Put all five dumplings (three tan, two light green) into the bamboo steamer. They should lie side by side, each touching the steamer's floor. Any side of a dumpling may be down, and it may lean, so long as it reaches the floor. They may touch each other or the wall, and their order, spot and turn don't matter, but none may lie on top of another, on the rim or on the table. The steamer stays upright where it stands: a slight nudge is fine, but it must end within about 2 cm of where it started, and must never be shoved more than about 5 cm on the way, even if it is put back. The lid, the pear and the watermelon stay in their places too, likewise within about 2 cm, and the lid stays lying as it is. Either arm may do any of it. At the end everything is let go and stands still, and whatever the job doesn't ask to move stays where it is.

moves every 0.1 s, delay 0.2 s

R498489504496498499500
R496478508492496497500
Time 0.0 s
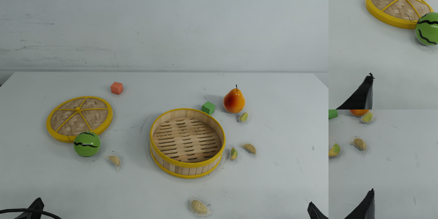C542 R587602288508540591600496493100 L431600286496539592597481513100

R495469517489494496495
R494466524488493495495
R493472532487492495494
R494478536488492495500
R495485539489491496500
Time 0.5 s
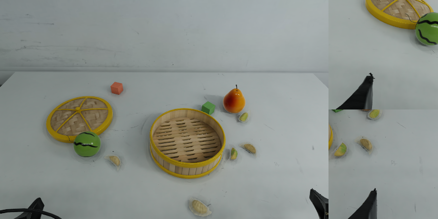C542 R586593294504552585600492500095 L431600286496539592597481513100

R495488542490491497500
R495489544492491498495
R496491545492493498495
R497493544493493498500
R497495544493493498500
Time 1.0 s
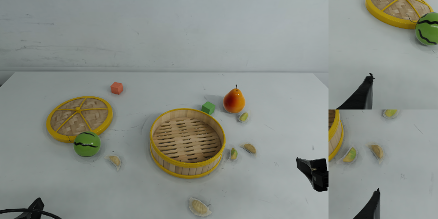C542 R582589309496566575598489515089 L431600286496539592597481513100

R496498543493492499500
R496499543493492499500
R497501543493492499494
R497501543493493500494
R497504542493493500495
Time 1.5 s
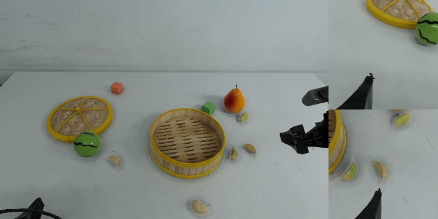C542 R580589327490575565596490527087 L431600286496539592597481513100

R497506541494493500500
R498508541494492500500
R498510540494492501500
R497514539494492501500
R497516537495493501500
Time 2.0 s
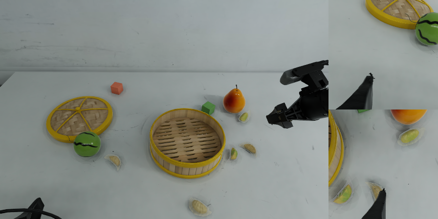C542 R579591343484581557593492537081 L431600286496539592597481513100

R497520536495493502494
R497520533496493502494
R499514522497495501500
R499513518498496501500
R499512516498496501500
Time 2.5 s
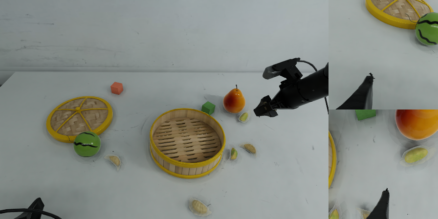C542 R577600358477585548588497547076 L431600286496539592597481513100

R500512516498496501500
R500511514498497501500
R501509511
R501507509500498501500
R501505508
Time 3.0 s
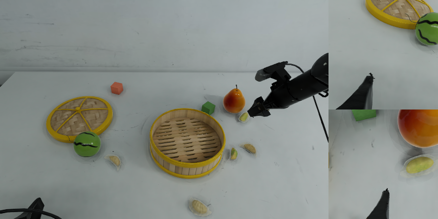C542 R575606365474586543585500552076 L431600286496539592597481513100

R501504508500498501500
R501504508
R501505507500499501500
R501503505
R501500504
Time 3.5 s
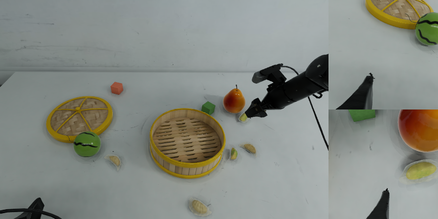C542 R575610367472587542584501554076 L431600286496539592597481513100

R502498503
R502497503
R502497503
R502497503
R502498503
R502498503
R502498502
R502497502
R502497502
R502498502
R502498502
R502497502
R500506508500497501500
R498514513500495500500
R496522515500493500500
R495527515500492501500
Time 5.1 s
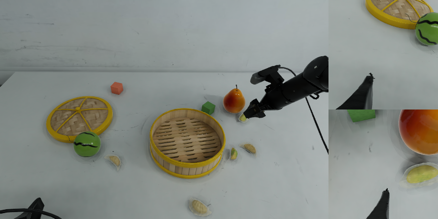C542 R574612369471587541583502555076 L431600286496539592597481513100

R494528514501493501500
R494527513501495501500
R496522511502498500494
R497517510502500500494
R498508508502500500488
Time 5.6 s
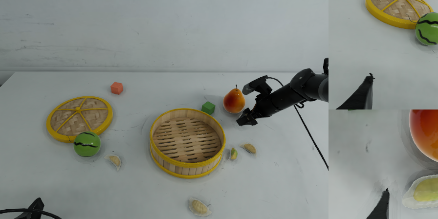C542 R572624373467587536578504563076 L431600286496539592597481513100

R498504506502500500488
R498504503501500500488
R498503502500499500488
R498503500499499501488
R498503500499499501488
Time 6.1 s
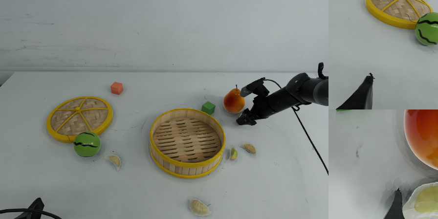C542 R572628375467586539578502562057 L431600286496539592597481513100

R498502499499499501488
R498502499499500501494
R500492497499500501494
R502481494499500501494
R503470491499500501504
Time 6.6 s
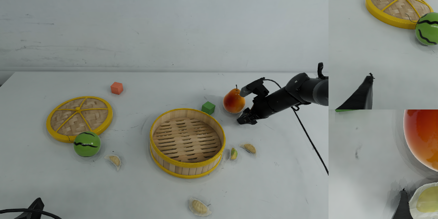C542 R572628376467586539578501562048 L431600286496539592597481513100

R503460490500501500500
R499461489500503499500
R495465489500504499500
R495478491
R496490493
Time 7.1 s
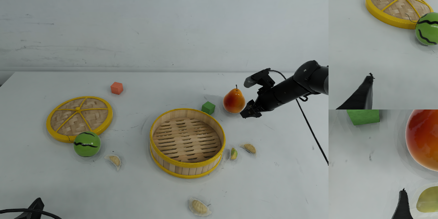C542 R572618373467586539579503562048 L431600286496539592597481513100

R499497495
R501499496
R501498497
R501498498
hold
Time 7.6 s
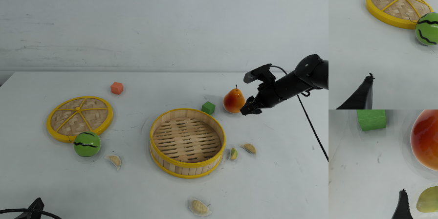C542 R570612371468586539580503560048 L431600286496539592597481513100

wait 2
R491493498
R481486495500501500500
R471483492500503500500
R464483490500505500500
R461488489500506500500
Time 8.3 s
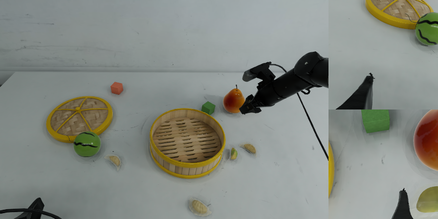C542 R569611370469587539581502559048 L431600286496539592597481513100

R462492490501508500500
R462495491501508500500
R462497491501508499500
R462498490502508499500
R462498490502508500500
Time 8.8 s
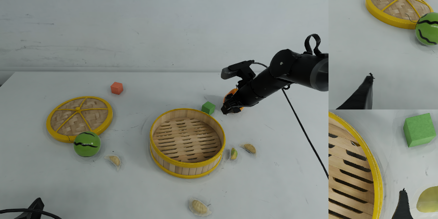C542 R551606364473588540585503552048 L431600286496539592597481513100

R462498490502508500500
R462498491502508501500
R462498491503508501500
R461499491503508501500
R463506494503508500500
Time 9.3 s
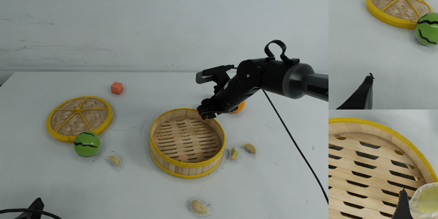C542 R535606358479588542590501543048 L431600286496539592597481513100

R466513497503507500500
R477513502502505501500
R484515507502503501500
R490516511502502501500
R490516512503502501500
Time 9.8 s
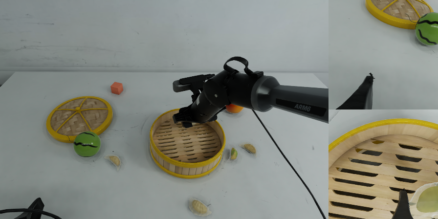C542 R522610353484588544594499535048 L431600286496539592597481513100

R491514510503501501500
R492508508503500501500
R493506508
R495507508
R495509507
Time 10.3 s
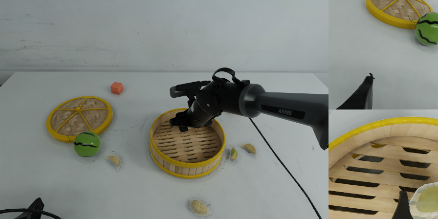C542 R521616355486588546595499532048 L431600286496539592597481513100

R495508508
R495508508
R495508507
R495505507
R496502506
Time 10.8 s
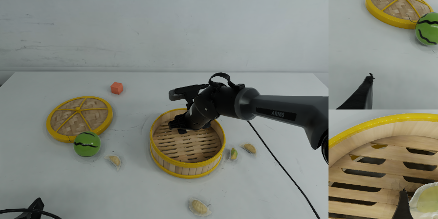C542 R520620356486588546595499532048 L431600286496539592597481513100

R496500505
R496499505
R496499505
R496499505
R496499505
R496499505
R497499504
R498500503
R499500502
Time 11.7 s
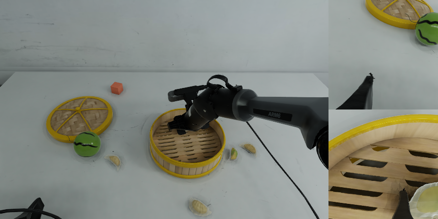C542 R519621357485587546595499532048 L431600286496539592597481513100

hold
hold
hold
R499499501500500501526
R500499501500500500526
R501488497500500500515
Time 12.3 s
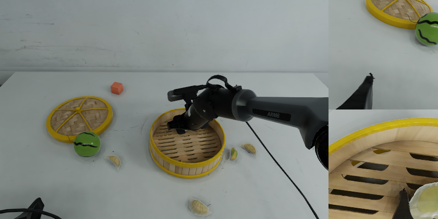C542 R519621357485587547595499532052 L431600286496539592597481513100

R502478493
R507469489498498498500
R511463486497495496500
R520467483494491494500
R528474481493489492500
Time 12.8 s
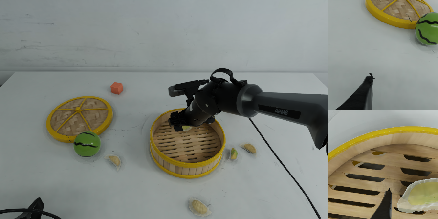C542 R520614356486587547594497534072 L431600286496539592597481513100

R537485481492488491496
R540493481492487491500
R542500480491486491495
R542504479490486491500
R542504479490486491500
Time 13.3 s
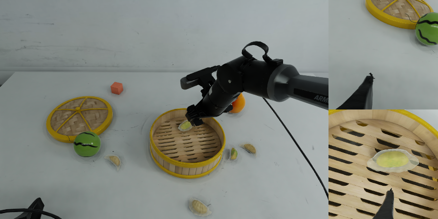C542 R532605352488591539587490549068 L431600286496539592597481513100

R542503479490486492500
R541503479490486493495
R541503479490485493495
R540503478489485494495
R538502478489486495500
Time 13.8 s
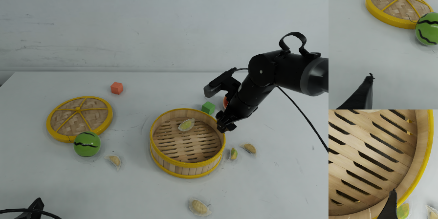C542 R549605347493596528574487566063 L431600286496539592597481513100

R526502482492490497500
R521503484493492498500
R519504485494494499500
R519505485494495499500
R516504485495496500500
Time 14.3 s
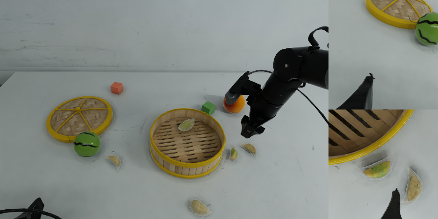C542 R562605343496598518561488578060 L431600286496539592597481513100

R510503487496498501500
R506505489497499501500
R504507490497500501500
R504509491497500501500
R504509493
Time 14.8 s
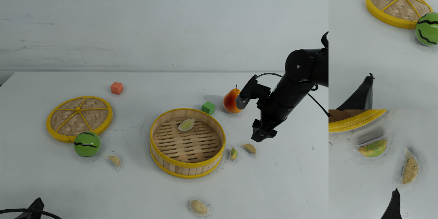C542 R568606340497599516558489581060 L431600286496539592597481513100

R504509494
R503508494
R502506495
R500504495
R499504495
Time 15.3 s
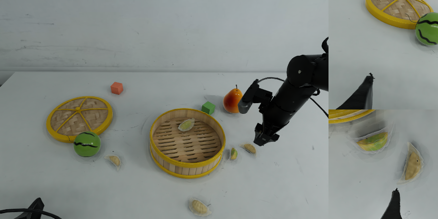C542 R570608339497599515557490581060 L431600286496539592597481513100

R499504494
R499504494
R499503494
R499503495
R499503495
R499503494
R499503494
R499503495
R499503495
R499503495
R498512497
R496521500
R496530503498502502500
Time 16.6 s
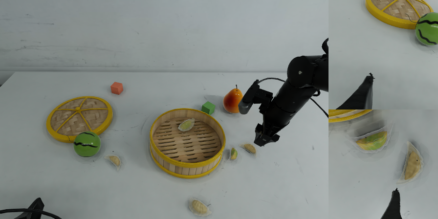C542 R570609339497599515557490581060 L431600286496539592597481513100

R495536504498502502500
R495537503
R496536502
R496530500499502501494
R497525499499501501494
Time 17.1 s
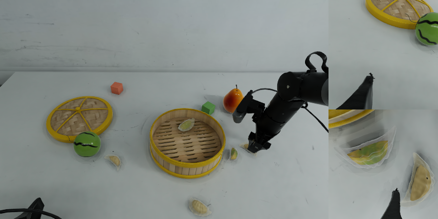C542 R569620342496599514558491581060 L431600286496539592597481513100

R497517498499501501488
R498511497499501501488
R498507496498501501488
R498505496498501501488
R497504495498501500488
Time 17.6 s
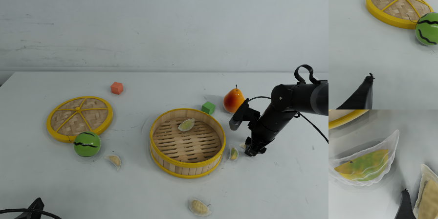C542 R569627343496599515559490580045 L431600286496539592597481513100

R497503495498501500488
R498503495498501501488
R498503496498500501488
R499492495498500500488
R499480494498500500490
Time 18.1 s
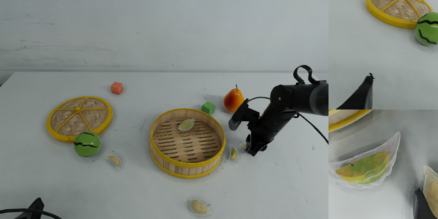C542 R569627342496599515560490580020 L431600286496539592597481513100

R497468493498497500491
R495459494499494500494
R489460496500492500494
R483465497500490500504
R486478497499493501500
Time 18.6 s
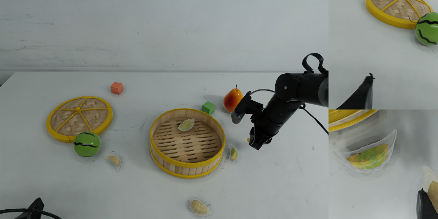C542 R568618342496599514557491581017 L431600286496539592597481513100

R491488496499496501500
R496495496
R497497497
R497497497
R497496497
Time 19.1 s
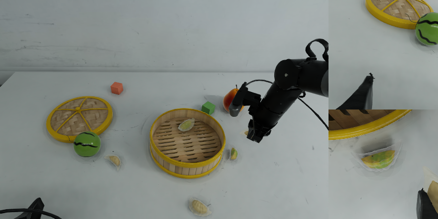C542 R565612342495599514551491585017 L431600286496539592597481513100

R497497497
R498497497
R498496497
R497496497
R497497497
R497497497
R497496497
R487494499499498501500
R477491501500497501500
R467489503500493501500
R463490503499491501500
R462491503499489500500
R462490502499489500500
R462490501499488500500
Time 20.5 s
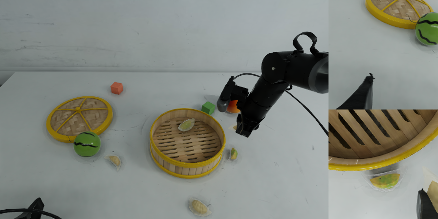C542 R555608344493599516544489589016 L431600286496539592597481513100

R463489501499488500500
R463494501498487500500
R463498502498487500500
R469512501497487500500
R476522500497488500500
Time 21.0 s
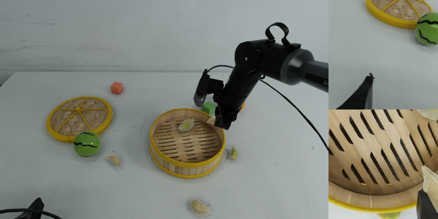C542 R539604347490598515529488595016 L431600286496539592597481513100

R485520499497491500500
R492519500498494500500
R496517501499495500500
R497516501499496500500
R497517499498496500500
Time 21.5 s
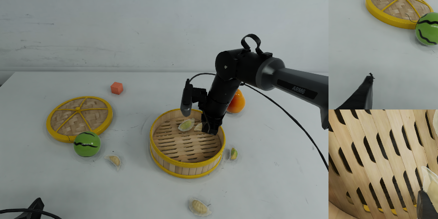C542 R532611347490599511516491598016 L431600286496539592597481513100

R498514497498497500500
R499512497
R499512497
R499512497
R500513497497500501500
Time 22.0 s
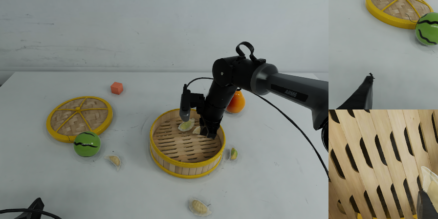C542 R532616349490599511511490599016 L431600286496539592597481513100

R500513497497500501500
R500510497
R501507497
R501505496
R501504496
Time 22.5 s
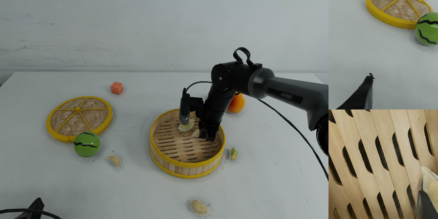C542 R531619349489599510511491599016 L431600286496539592597481513100

R500504496
R500503497
R500503497
R500503497
R500503497
R500503497
R501502497
R501502497
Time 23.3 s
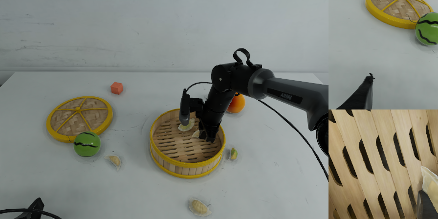C542 R531620349489599510511491599016 L431600286496539592597481513100

R501501498
hold
hold
hold
R500500499499500499525
R500499499499500499525
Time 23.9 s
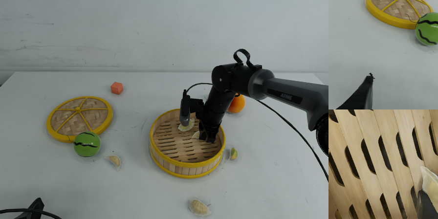C542 R531620348489599509511492599016 L431600286496539592597481513100

R501489498499500500514
R501477499
R505466497500502502500
R509458495500505504500
R518461491500507505507
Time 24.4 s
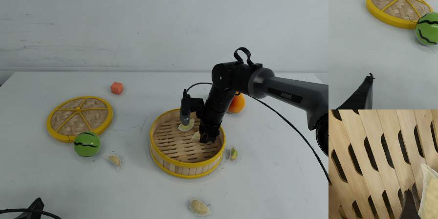C542 R532618347489599508511494599040 L431600286496539592597481513100

R524467488499508506507
R530480484498508506511
R533491481497508506508
R535497480497507506511
R532497483498506506508
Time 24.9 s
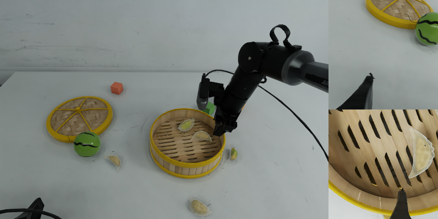C542 R539606344483598508521496598050 L431600286496539592597481513100

R521496490500504504500
R517497492501503503508
R516499492501503503507
R516500492500503503500
R514499494500502502500
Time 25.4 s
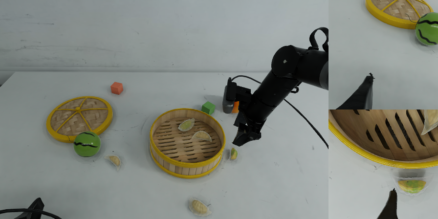C542 R552606338478597505529502596064 L431600286496539592597481513100

R509498496
R505500498501501501506
R503502498501501501506
R503504498
R503505498
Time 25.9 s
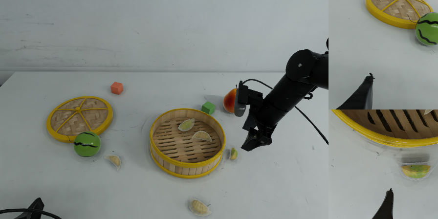C542 R557607335475597505532504595070 L431600286496539592597481513100

R503505499
R503503500
hold
hold
R499498500
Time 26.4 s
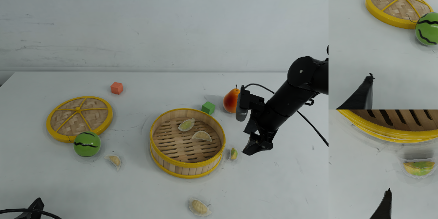C542 R558610334475597505533504594072 L431600286496539592597481513100

R499498500
R499498500
R499498500
R499498500
R500498500
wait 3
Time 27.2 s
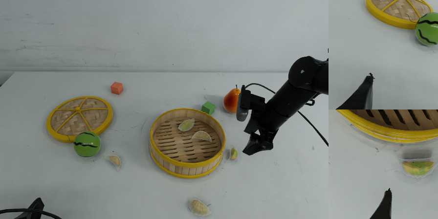C542 R559610334475597506533503594072 L431600286496539592597481513100

hold
R496509501
R493518502500499500500
R490527503
R489534503499497500500
R490537503
R491537503
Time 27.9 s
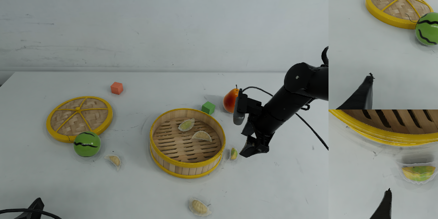C542 R557615335475596507532502595072 L431600286496539592597481513100

R493531502500499500494
R495526501500500500494
R497517500500500500488
R497511500499500500488
R498506499499499500488
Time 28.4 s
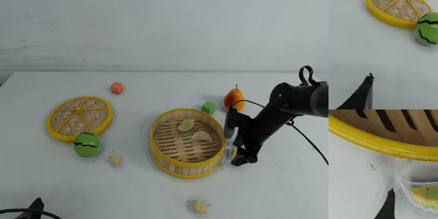C542 R555626336474596507531502595065 L431600286496539592597481513100

R498504499499499500488
R498504499499499500488
R499503499499499500488
R499503499499500500488
R498503499499500499494
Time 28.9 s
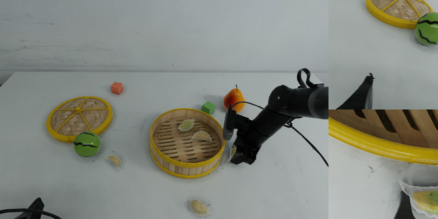C542 R555627336474596507531502595046 L431600286496539592597481513100

R500491498499499499494
R502479498499499500494
R504466498499498500504
R504457499500496499500
R501458499500495498500
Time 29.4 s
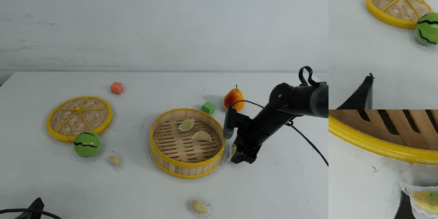C542 R554624335473596506530502595045 L431600286496539592597481513100

R497461499500494498500
R497476498499495498500
R498488498499497499500
R500496499
R501498500
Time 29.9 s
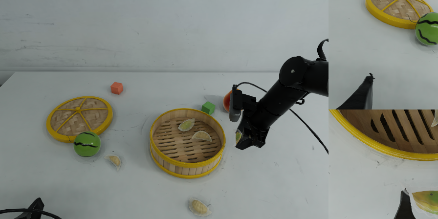C542 R554610336473596505525502597045 L431600286496539592597481513100

R500498500
R500498500
R500498500
R500498500
R501498500
R501498501
R501498501
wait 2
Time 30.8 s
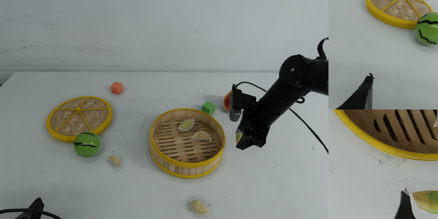C542 R554610335473596505524502597045 L431600286496539592597481513100

hold
R491494501500498499500
R481488500501496499500
R470487500501491500500
R465489499501487500500
R463495500501484500500
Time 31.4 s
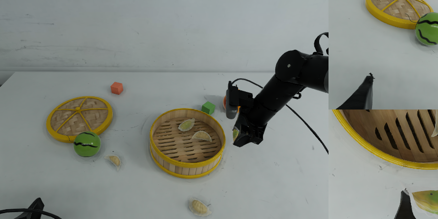C542 R550607336474596505521501598045 L431600286496539592597481513100

R462502499501482500500
R462508499501482500500
R462510499501482500500
R461511500501482500500
R461512500501481500500
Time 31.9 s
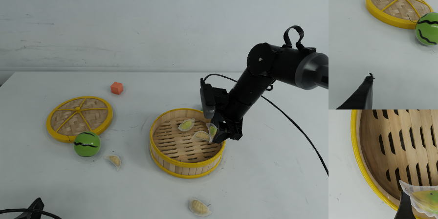C542 R536604336472596502501498600045 L431600286496539592597481513100

R462515500501481501500
R465516499501482501500
R476513499501488501500
R481515498500491501500
R484516499499493501500
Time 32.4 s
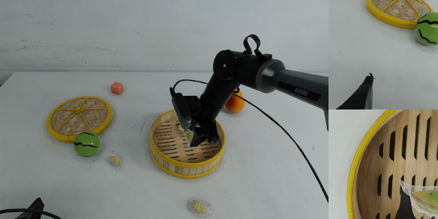C542 R519610336472596497473495596045 L431600286496539592597481513100

R485517500499494501500
R487515500499495502500
R490510500500497502500
R492509501
R494509501
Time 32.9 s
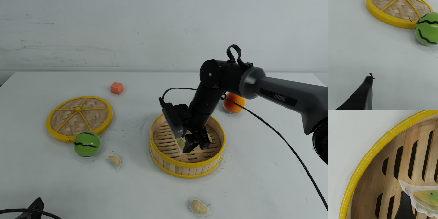C542 R515615335473596493464497593045 L431600286496539592597481513100

R494511500
R495514499499499501500
R496515498
R497514498
R497511498
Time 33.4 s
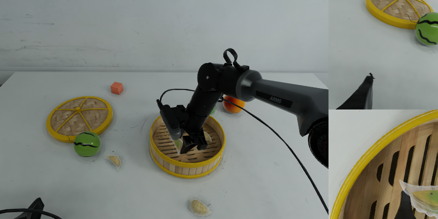C542 R513617336472596494463495593045 L431600286496539592597481513100

R497508497
R497506497
R498506497
R498506498
R498506498
R498505498
R498505498
R498505498
R498505498
R498506498
R498505498
R499504499
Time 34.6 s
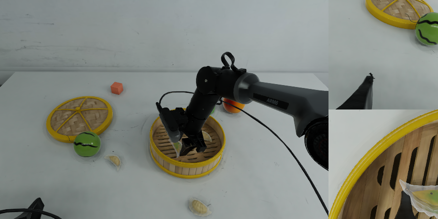C542 R513619336472596494463495593045 L431600286496539592597481513100

R499503499
R499503499
R499502499
R499502499
R499502499
R499503499
R499502499
R499502499
R499502499
R500502499
R500502499499500500529 L503495501495500496500
R500501499499500500529 L507490503490500491500
R501490499500501500517 L510487507486500487492
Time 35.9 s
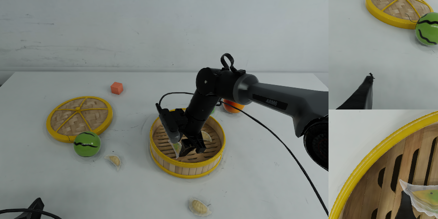C542 R512620335472596493463496593044 L431600286496539592597481513100

R503478499 L513488510483499485492
R506467495501506501500 L515493514481498485491
R508458491501510502500 L516496517480497485494
R510460485500517502500 L518499522480494487492
R512467479498521501500 L518501525479493489494
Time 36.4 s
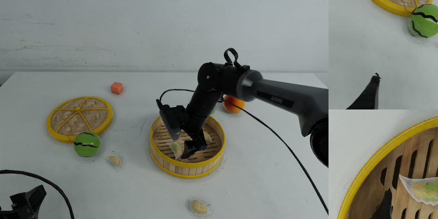C542 R513616335471596493464496593072 L434596289502556583594470518090

R513474475497524501500 L519502530480491492492
R513477475498525502500 L520502532480491493494
R512478476499525502500 L523502532481490495493
R512478477500525503500 L523501531482490497495
R511478477499525503496 L524502530483490499494
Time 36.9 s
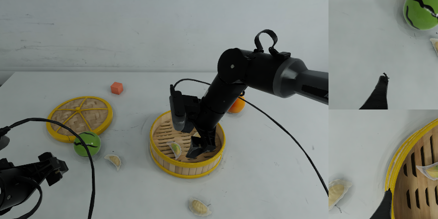C542 R517602326468595500492497600072 L442596300507576564585461537077

R511478476499525504500 L524503528484490501495
R512479476499525504500 L526505527485490502493
R512479476499525505500 L526506525486490503495
R512479477499525505500 L527510523488490504494
R512478477499524506500 L527513521488490505500
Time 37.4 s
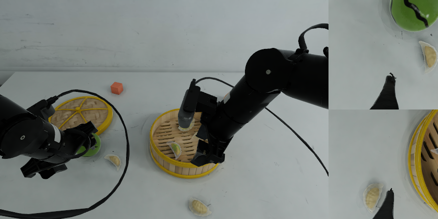C542 R521593315466593509526501597069 L453597313502589545578470555066

R512478477499524506500 L527517519490490506495
R512479477499524506500 L526520517490490506500
R513480476498524507495 L522521512492491506500
R513481475498524507495 L518520509493492506500
R514484474498524508500 L510513504496495505500
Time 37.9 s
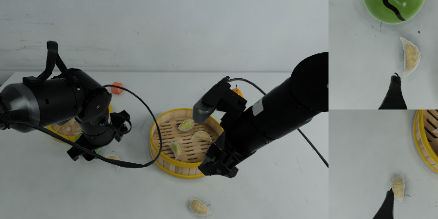C542 R525583302463591519559508580068 L467604324492595530570484570058

R515487473498524508500 L503506501498497504500
R512493483498517505500 L499501499499499503500
R511496485499514504500 L498500499
R511498484499511503500 L499500498
R511498483500511503500 L499500498
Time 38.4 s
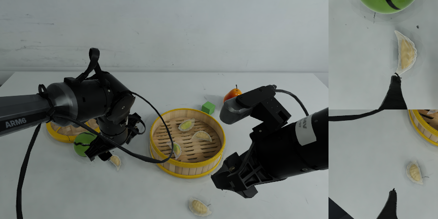C542 R530577292460588527579518559065 L471608326487596526566489574058

R510497487500509503500 L499500498
R509499490500506501500 L498500499
R508500492500504500500 L498500499
R508501493501503499500
R508500493
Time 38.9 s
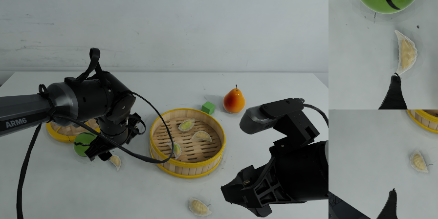C542 R532576285459586530584522549065 L471608326487596526566489574058

R508500494501502499500
R508500494
R506501496
R505501499
R504501501
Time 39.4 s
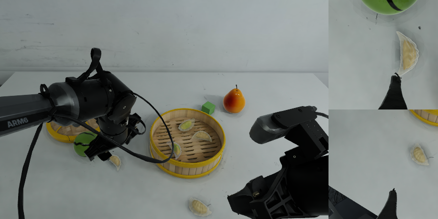C542 R534576282460586530585523548065 L470608326486596525566490574058

R504500502
R504500502
R504500502
R504500502
R504500502
R504500502
R503500502
R502500501
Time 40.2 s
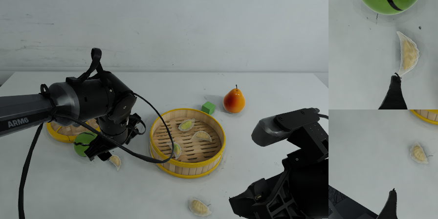C542 R534577281460586531585522547065 L470608326485596525566491574058

hold
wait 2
L497509502498499501500
L494519505497499502500
L490527507495499504500
L489531509494499505500
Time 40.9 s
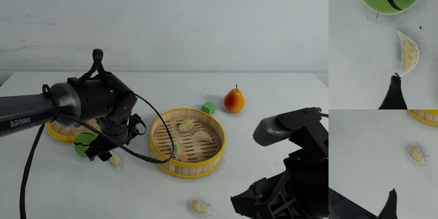C542 R535577281461586532585521547065 L470609326485596524566492574058

L490532510496499504500
L493532509
L495527508500501500494
L496524505501500499494
L496516503500500499488
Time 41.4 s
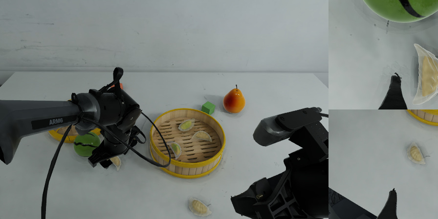C542 R535577281461586532585521547065 L467622328478596516565502576057

L497510501500500499488
L498505501500500500488
L498503500500500500488
L498502500500500499488
L498502500501500499488
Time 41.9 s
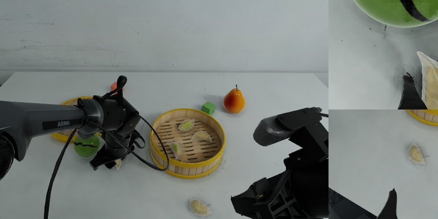C542 R535577281461586532585521547065 L466626329478596516566502575036

L499502500501500499488
L498501500500500499488
L499490498500500500489
L500478497500500499491
L503465497501505499491
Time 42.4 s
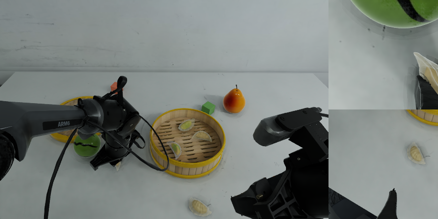C542 R535577281461586532585521547065 L466627329478596517566502575016

L506456498501509498495
L512457500500514498495
L517462501499516497494
L514476500499512498504
L508487499500507498500
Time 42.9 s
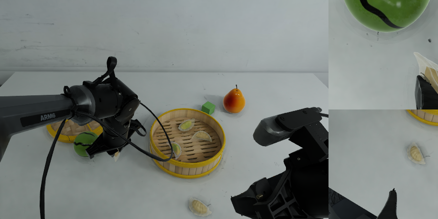C542 R535577281461586532585521547065 L468614330480596519573501569016

L503493498
L502494498
L502495498
L502495498
L501495498
L501495498
L502495498
L502495498
L502495498
L501495498
L501496498
L501497499
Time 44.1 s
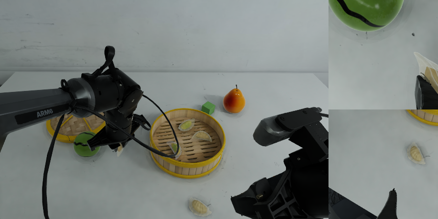C542 R535577281461586532585521547065 L471610330482596520578501563016

L501498499
L501498499
L501498499
L501498499
L500498499
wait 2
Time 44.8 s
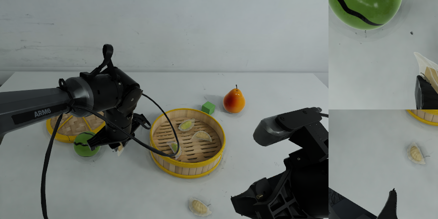C542 R535577281461586532585521547065 L471610330483597520578500562016

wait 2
L508496505500502500500
L517492510500504500500
L527490515501510499500
L533493516500515500500
L535498516500519500500
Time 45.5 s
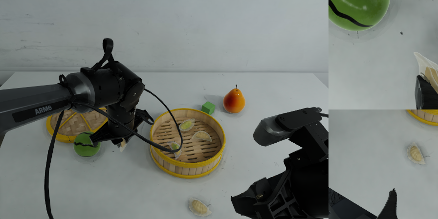C542 R535577281461586532585521547065 L474607332485596522580498560016

L536500517500520500500
L537502517500520501500
L537503517500520501500
L537504516501520501500
L537505516501521501500
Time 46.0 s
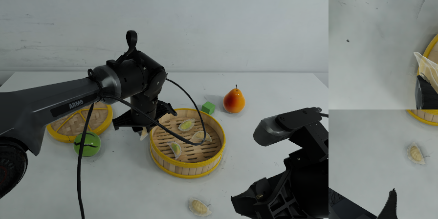C542 R535577281461586532585521547065 L489604340493596527593496537016

L534511516501520502500
L530516515500519502500
L520516510500514502500
L512519508499510502500
L507520507499507502500
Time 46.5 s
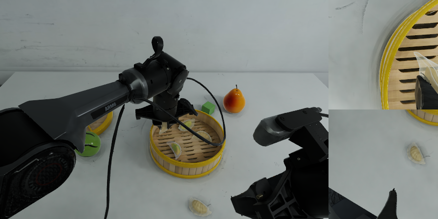C542 R535577281461586532585521547065 L502607347499596529599497510016

L506520507499506501500
L506518508499506501500
L505512508500504500500
L503510507
L502510506
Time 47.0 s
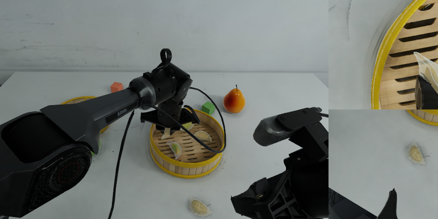C542 R535577281461586532585521547065 L504614347499597526600501500016

L502512506
L501515505500500500500
L499516505
L498515504
L499511504
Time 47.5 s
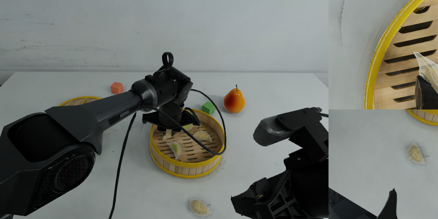C542 R535577281461586532585521547065 L505616348500596527600501498016

L499508504
L499507504
L500507504
L500507504
L500507504
L500506504
L500506504
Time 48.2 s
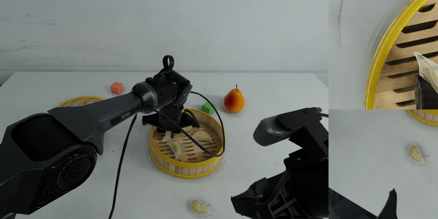C542 R535577281461586532585521547065 L505618348499597526600501498016

L500504503
L500502503
hold
hold
hold
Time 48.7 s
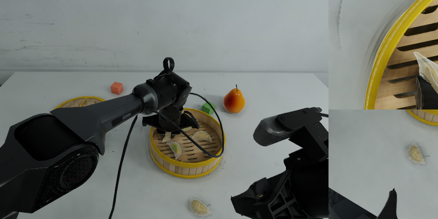C542 R535577281461586532585521547065 L505619349499597526600501498016

hold
R497510504500499499495 L500499501500500500525
R495520508500497497495 L500498501500500500525
R491529512500492493500 L500487499500500500514
R489532514500488491500 L500476496501500499500
R487536515499485489500 L494466492
R487536515499484489500 L490458488
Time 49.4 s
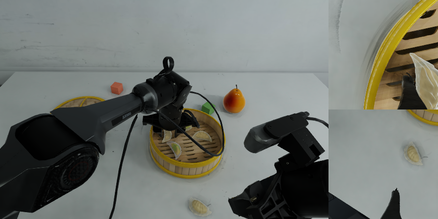C542 R535582284464588531584516552060 L505618350500596527600500498039

R487536515498484490495 L480460485501500500500
R488536515498484490495 L471467483
R488536514498484490500 L463480482501499501505
R488536514497484490500 L460488484501500501505
R489532513498488494500 L460492485
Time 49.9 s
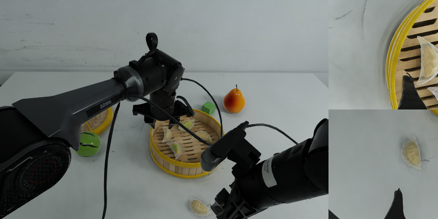C542 R531598289475595521572504569056 L498605345500596528600500499040

R488527514499492497500 L459492486503501500500
R490514511500496500500 L459492486503500500500
R493506506 L460492486503500500500
R495501504 L460493486503500500506
R495500503 L460493486503501501506
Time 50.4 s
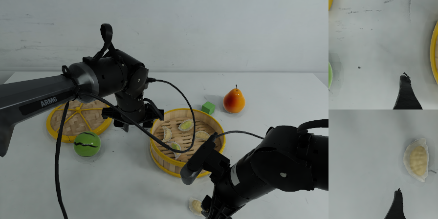C542 R529610293482597515561499579056 L483603340500596529600501499044

R495499503 L460493485502501500505
R495499503 L460494485502501500500
R495500503 L460494484
R495500503 L461494484502500500500
R495500503 L461495484
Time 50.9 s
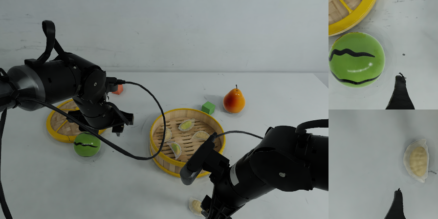C542 R528610293482597515561499579056 L464600334499595532600502499051

R495499503 L461495484502501500500
R495499503 L461496483502501500506
R496499503 L464496484502501500506
R496498503 L476497488
R496498503 L480498490
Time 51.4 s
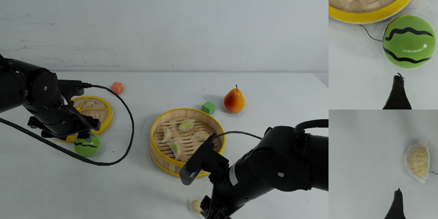C542 R528610293482597515561499579056 L446598327498594534600502499055

R497499503 L481498490
R497499503 L481499490501501499500
R497499503 L484499491
R497499503 L487499492
R497499502 L490499493
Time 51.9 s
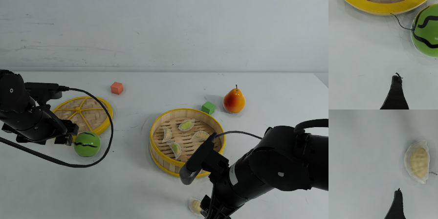C542 R528610293482597515561499579056 L437598324498594535600502499057

R497498502 L492499494
R497498502 L493499494
R497499502 L493499494
R497499502 L493500494
R498499502 L495500495
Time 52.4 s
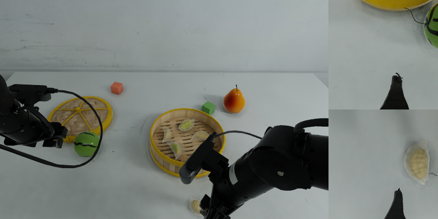C542 R528610293481597515561500579056 L432598322499594535600502499057

R497499502 L498499496
R497498502 L500499497
R497498502 L501499497
R498499501 L501499497
R498499501 L501499497
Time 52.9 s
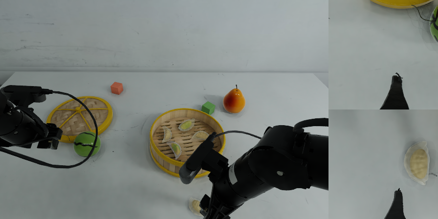C542 R528610293481597515561500579056 L430598321499594535600502498057

R498499501 L502499497
R498499501 L501500498
R498499501
R498499501
R498499501
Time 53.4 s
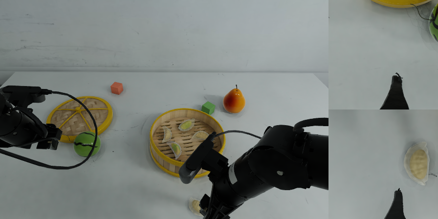C542 R528610293481597515561500579056 L430597321499594535600502498057

R498499501
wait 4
R497509503
R495518506
R493527508
R493532507
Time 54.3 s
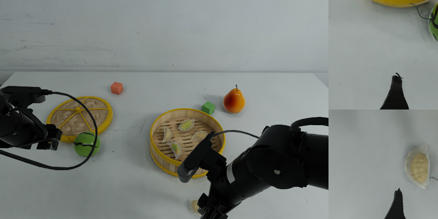C542 R526611294480597515561500579056 L430598321499594535600501498057

R496535504
R498536503
R500531501499499499494
R501525500499499499494
R502516499500499499488
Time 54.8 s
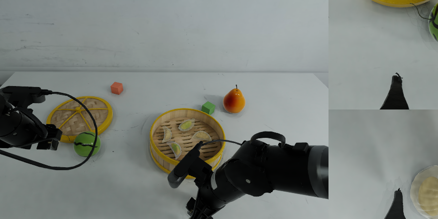C542 R523623298480597515561500579054 L430598321499594535600501498057

R504510498500500499488
R504505497499500499488
R505504496499500499488
R505503496499500499488
R505503496499500499488
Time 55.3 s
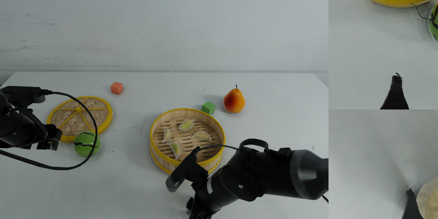C542 R522628298479597516561500579034 L430598321499594535600501498057

R505503496499500499488
R505502496499500499488
R506491495499500499494
R508479494499500499494
R509467495499500498494
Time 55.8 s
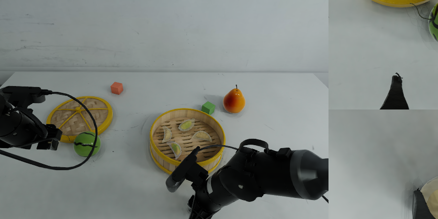C542 R522628298479597516561500579024 L430598321499594535600501498057

R509460499499500499504
R508462507
R509466513
R507479509
R506489503
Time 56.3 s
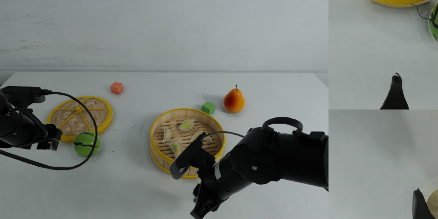C542 R524615299480597515561501579024 L430598321499594535600501498057

R504496498
R503497497
R503497498
R503497498
R503497498
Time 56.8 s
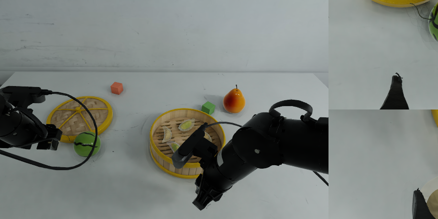C542 R525612301480597515561501579024 L430598321499594535600501498057

R503497498
R503497498
R502498498
R501499499
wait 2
R501494510500499500500
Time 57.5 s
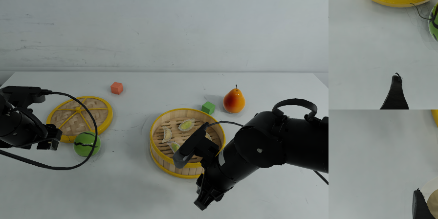C542 R525611301480597514561501579024 L430598321499594535600501498057

R502487521
R502485532500496500500
R502488536500495499500
R503493538499494498500
R503496539499493499500
R504500540499493499500
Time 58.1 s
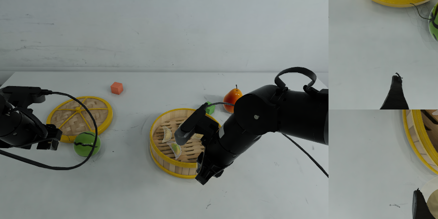C542 R525606310479597515559501581024 L430598321499594535600501498057

R503503540498493499500
R503512537498493499500
R502518533499494499500
R501516521499496499500
R500519512499497500500
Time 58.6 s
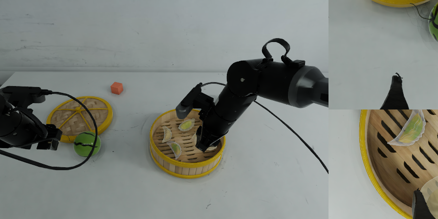C542 R526606329478597512551501586024 L430598321499594535600501498057

R499521507499497500500
R498522507
R498521505500498500500
R499516503
R500515501
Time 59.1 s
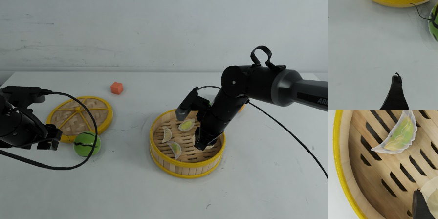C542 R526612334478597510547502588024 L430598321499594535600501498057

R500515500
R500515499
R500516498
R500516498
R500516498
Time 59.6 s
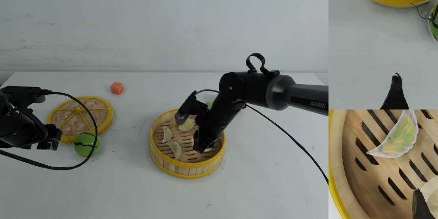C542 R526616335477597510546501589024 L430598321499594535600501498057

R500513499
R500509499
R500507498
R500506498
R500506498
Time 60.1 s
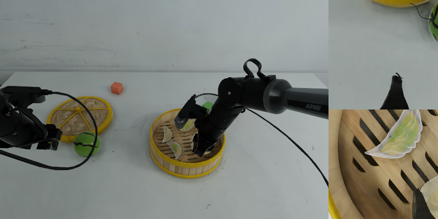C542 R526619335477597510546501589024 L430598321499594535600501498057

R500506498
R500506498
R500506498
R500506499
R500504499
R499502499
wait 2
R499500500500500500517
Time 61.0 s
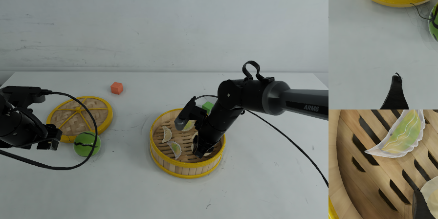C542 R526620335478597510546502589024 L430598321499594535600501498057

R499500500500500500517
R501490499500500500510
R503480498
R508470495502500499500
R513462495505501498500
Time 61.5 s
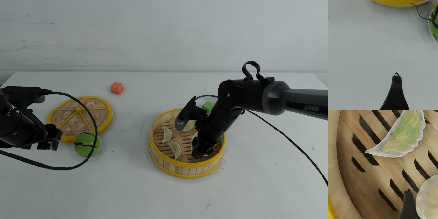C542 R526620334478597510546502589040 L430598321499594535600501498057

R520463494507501497505
R527468491508502495505
R533476487507502494507
R536480486507502494505
R537483486508502494507
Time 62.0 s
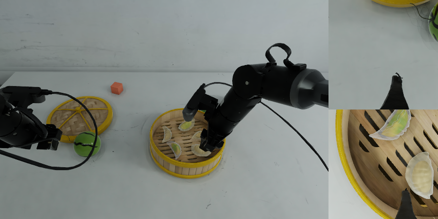C542 R531607332479596517547495588045 L430598321499594535600501498057

R535484488509502495505
R525488494507501496500
R523491495506501497505
R521493495506501497505
R521494494506501497500
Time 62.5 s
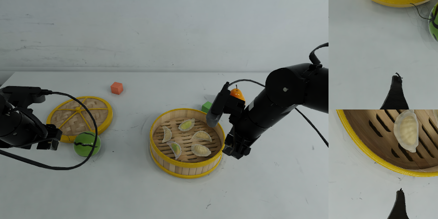C542 R543601326485596525547485587053 L430598321499594535600501498057

R519494496505500497500
R516495498504500497500
R514496498503500498500
R512496498503500498500
R512497498503500498500
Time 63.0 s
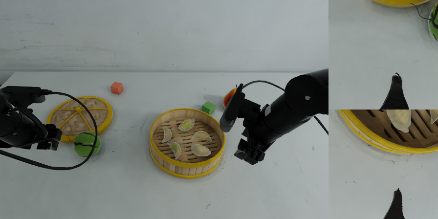C542 R550600323487595529548480585057 L430598321499594535600501498057

R511497498503500498500
R511497499
R509497500
R506497501
R504497501
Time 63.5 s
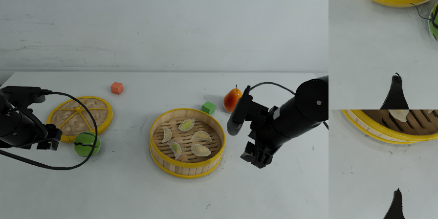C542 R553600322488594531549478585057 L430598321499594535600501498057

R504497502
R504497502
R504497502
R503497502
R503497502
R503497501
R503497501
R502498501
R502498501
R502498501
R502498501
R502498501
R502498501
R502499501
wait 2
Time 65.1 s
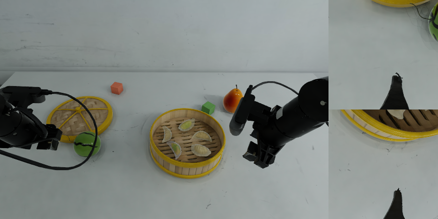C542 R554599322489594532548477585057 L430598321499594535600501498057

hold
hold
hold
hold
hold
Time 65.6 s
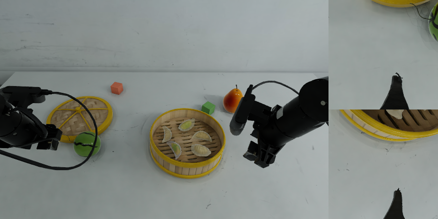C542 R554599322489594533548476585057 L430598321499594535600501498057

hold
hold
hold
hold
hold
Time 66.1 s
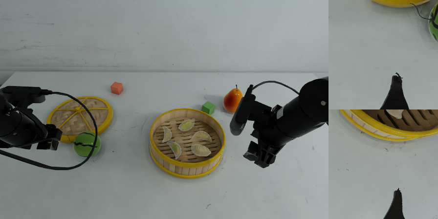C542 R555599322489594533548476584057 L430598321499594535600501498057

hold
hold
hold
hold
hold
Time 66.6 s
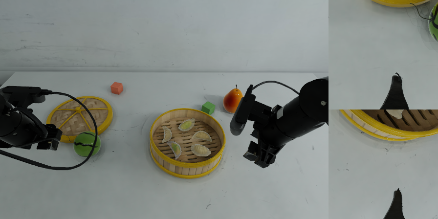C542 R555599322489594533548476584057 L430598321499594535600501498057

done
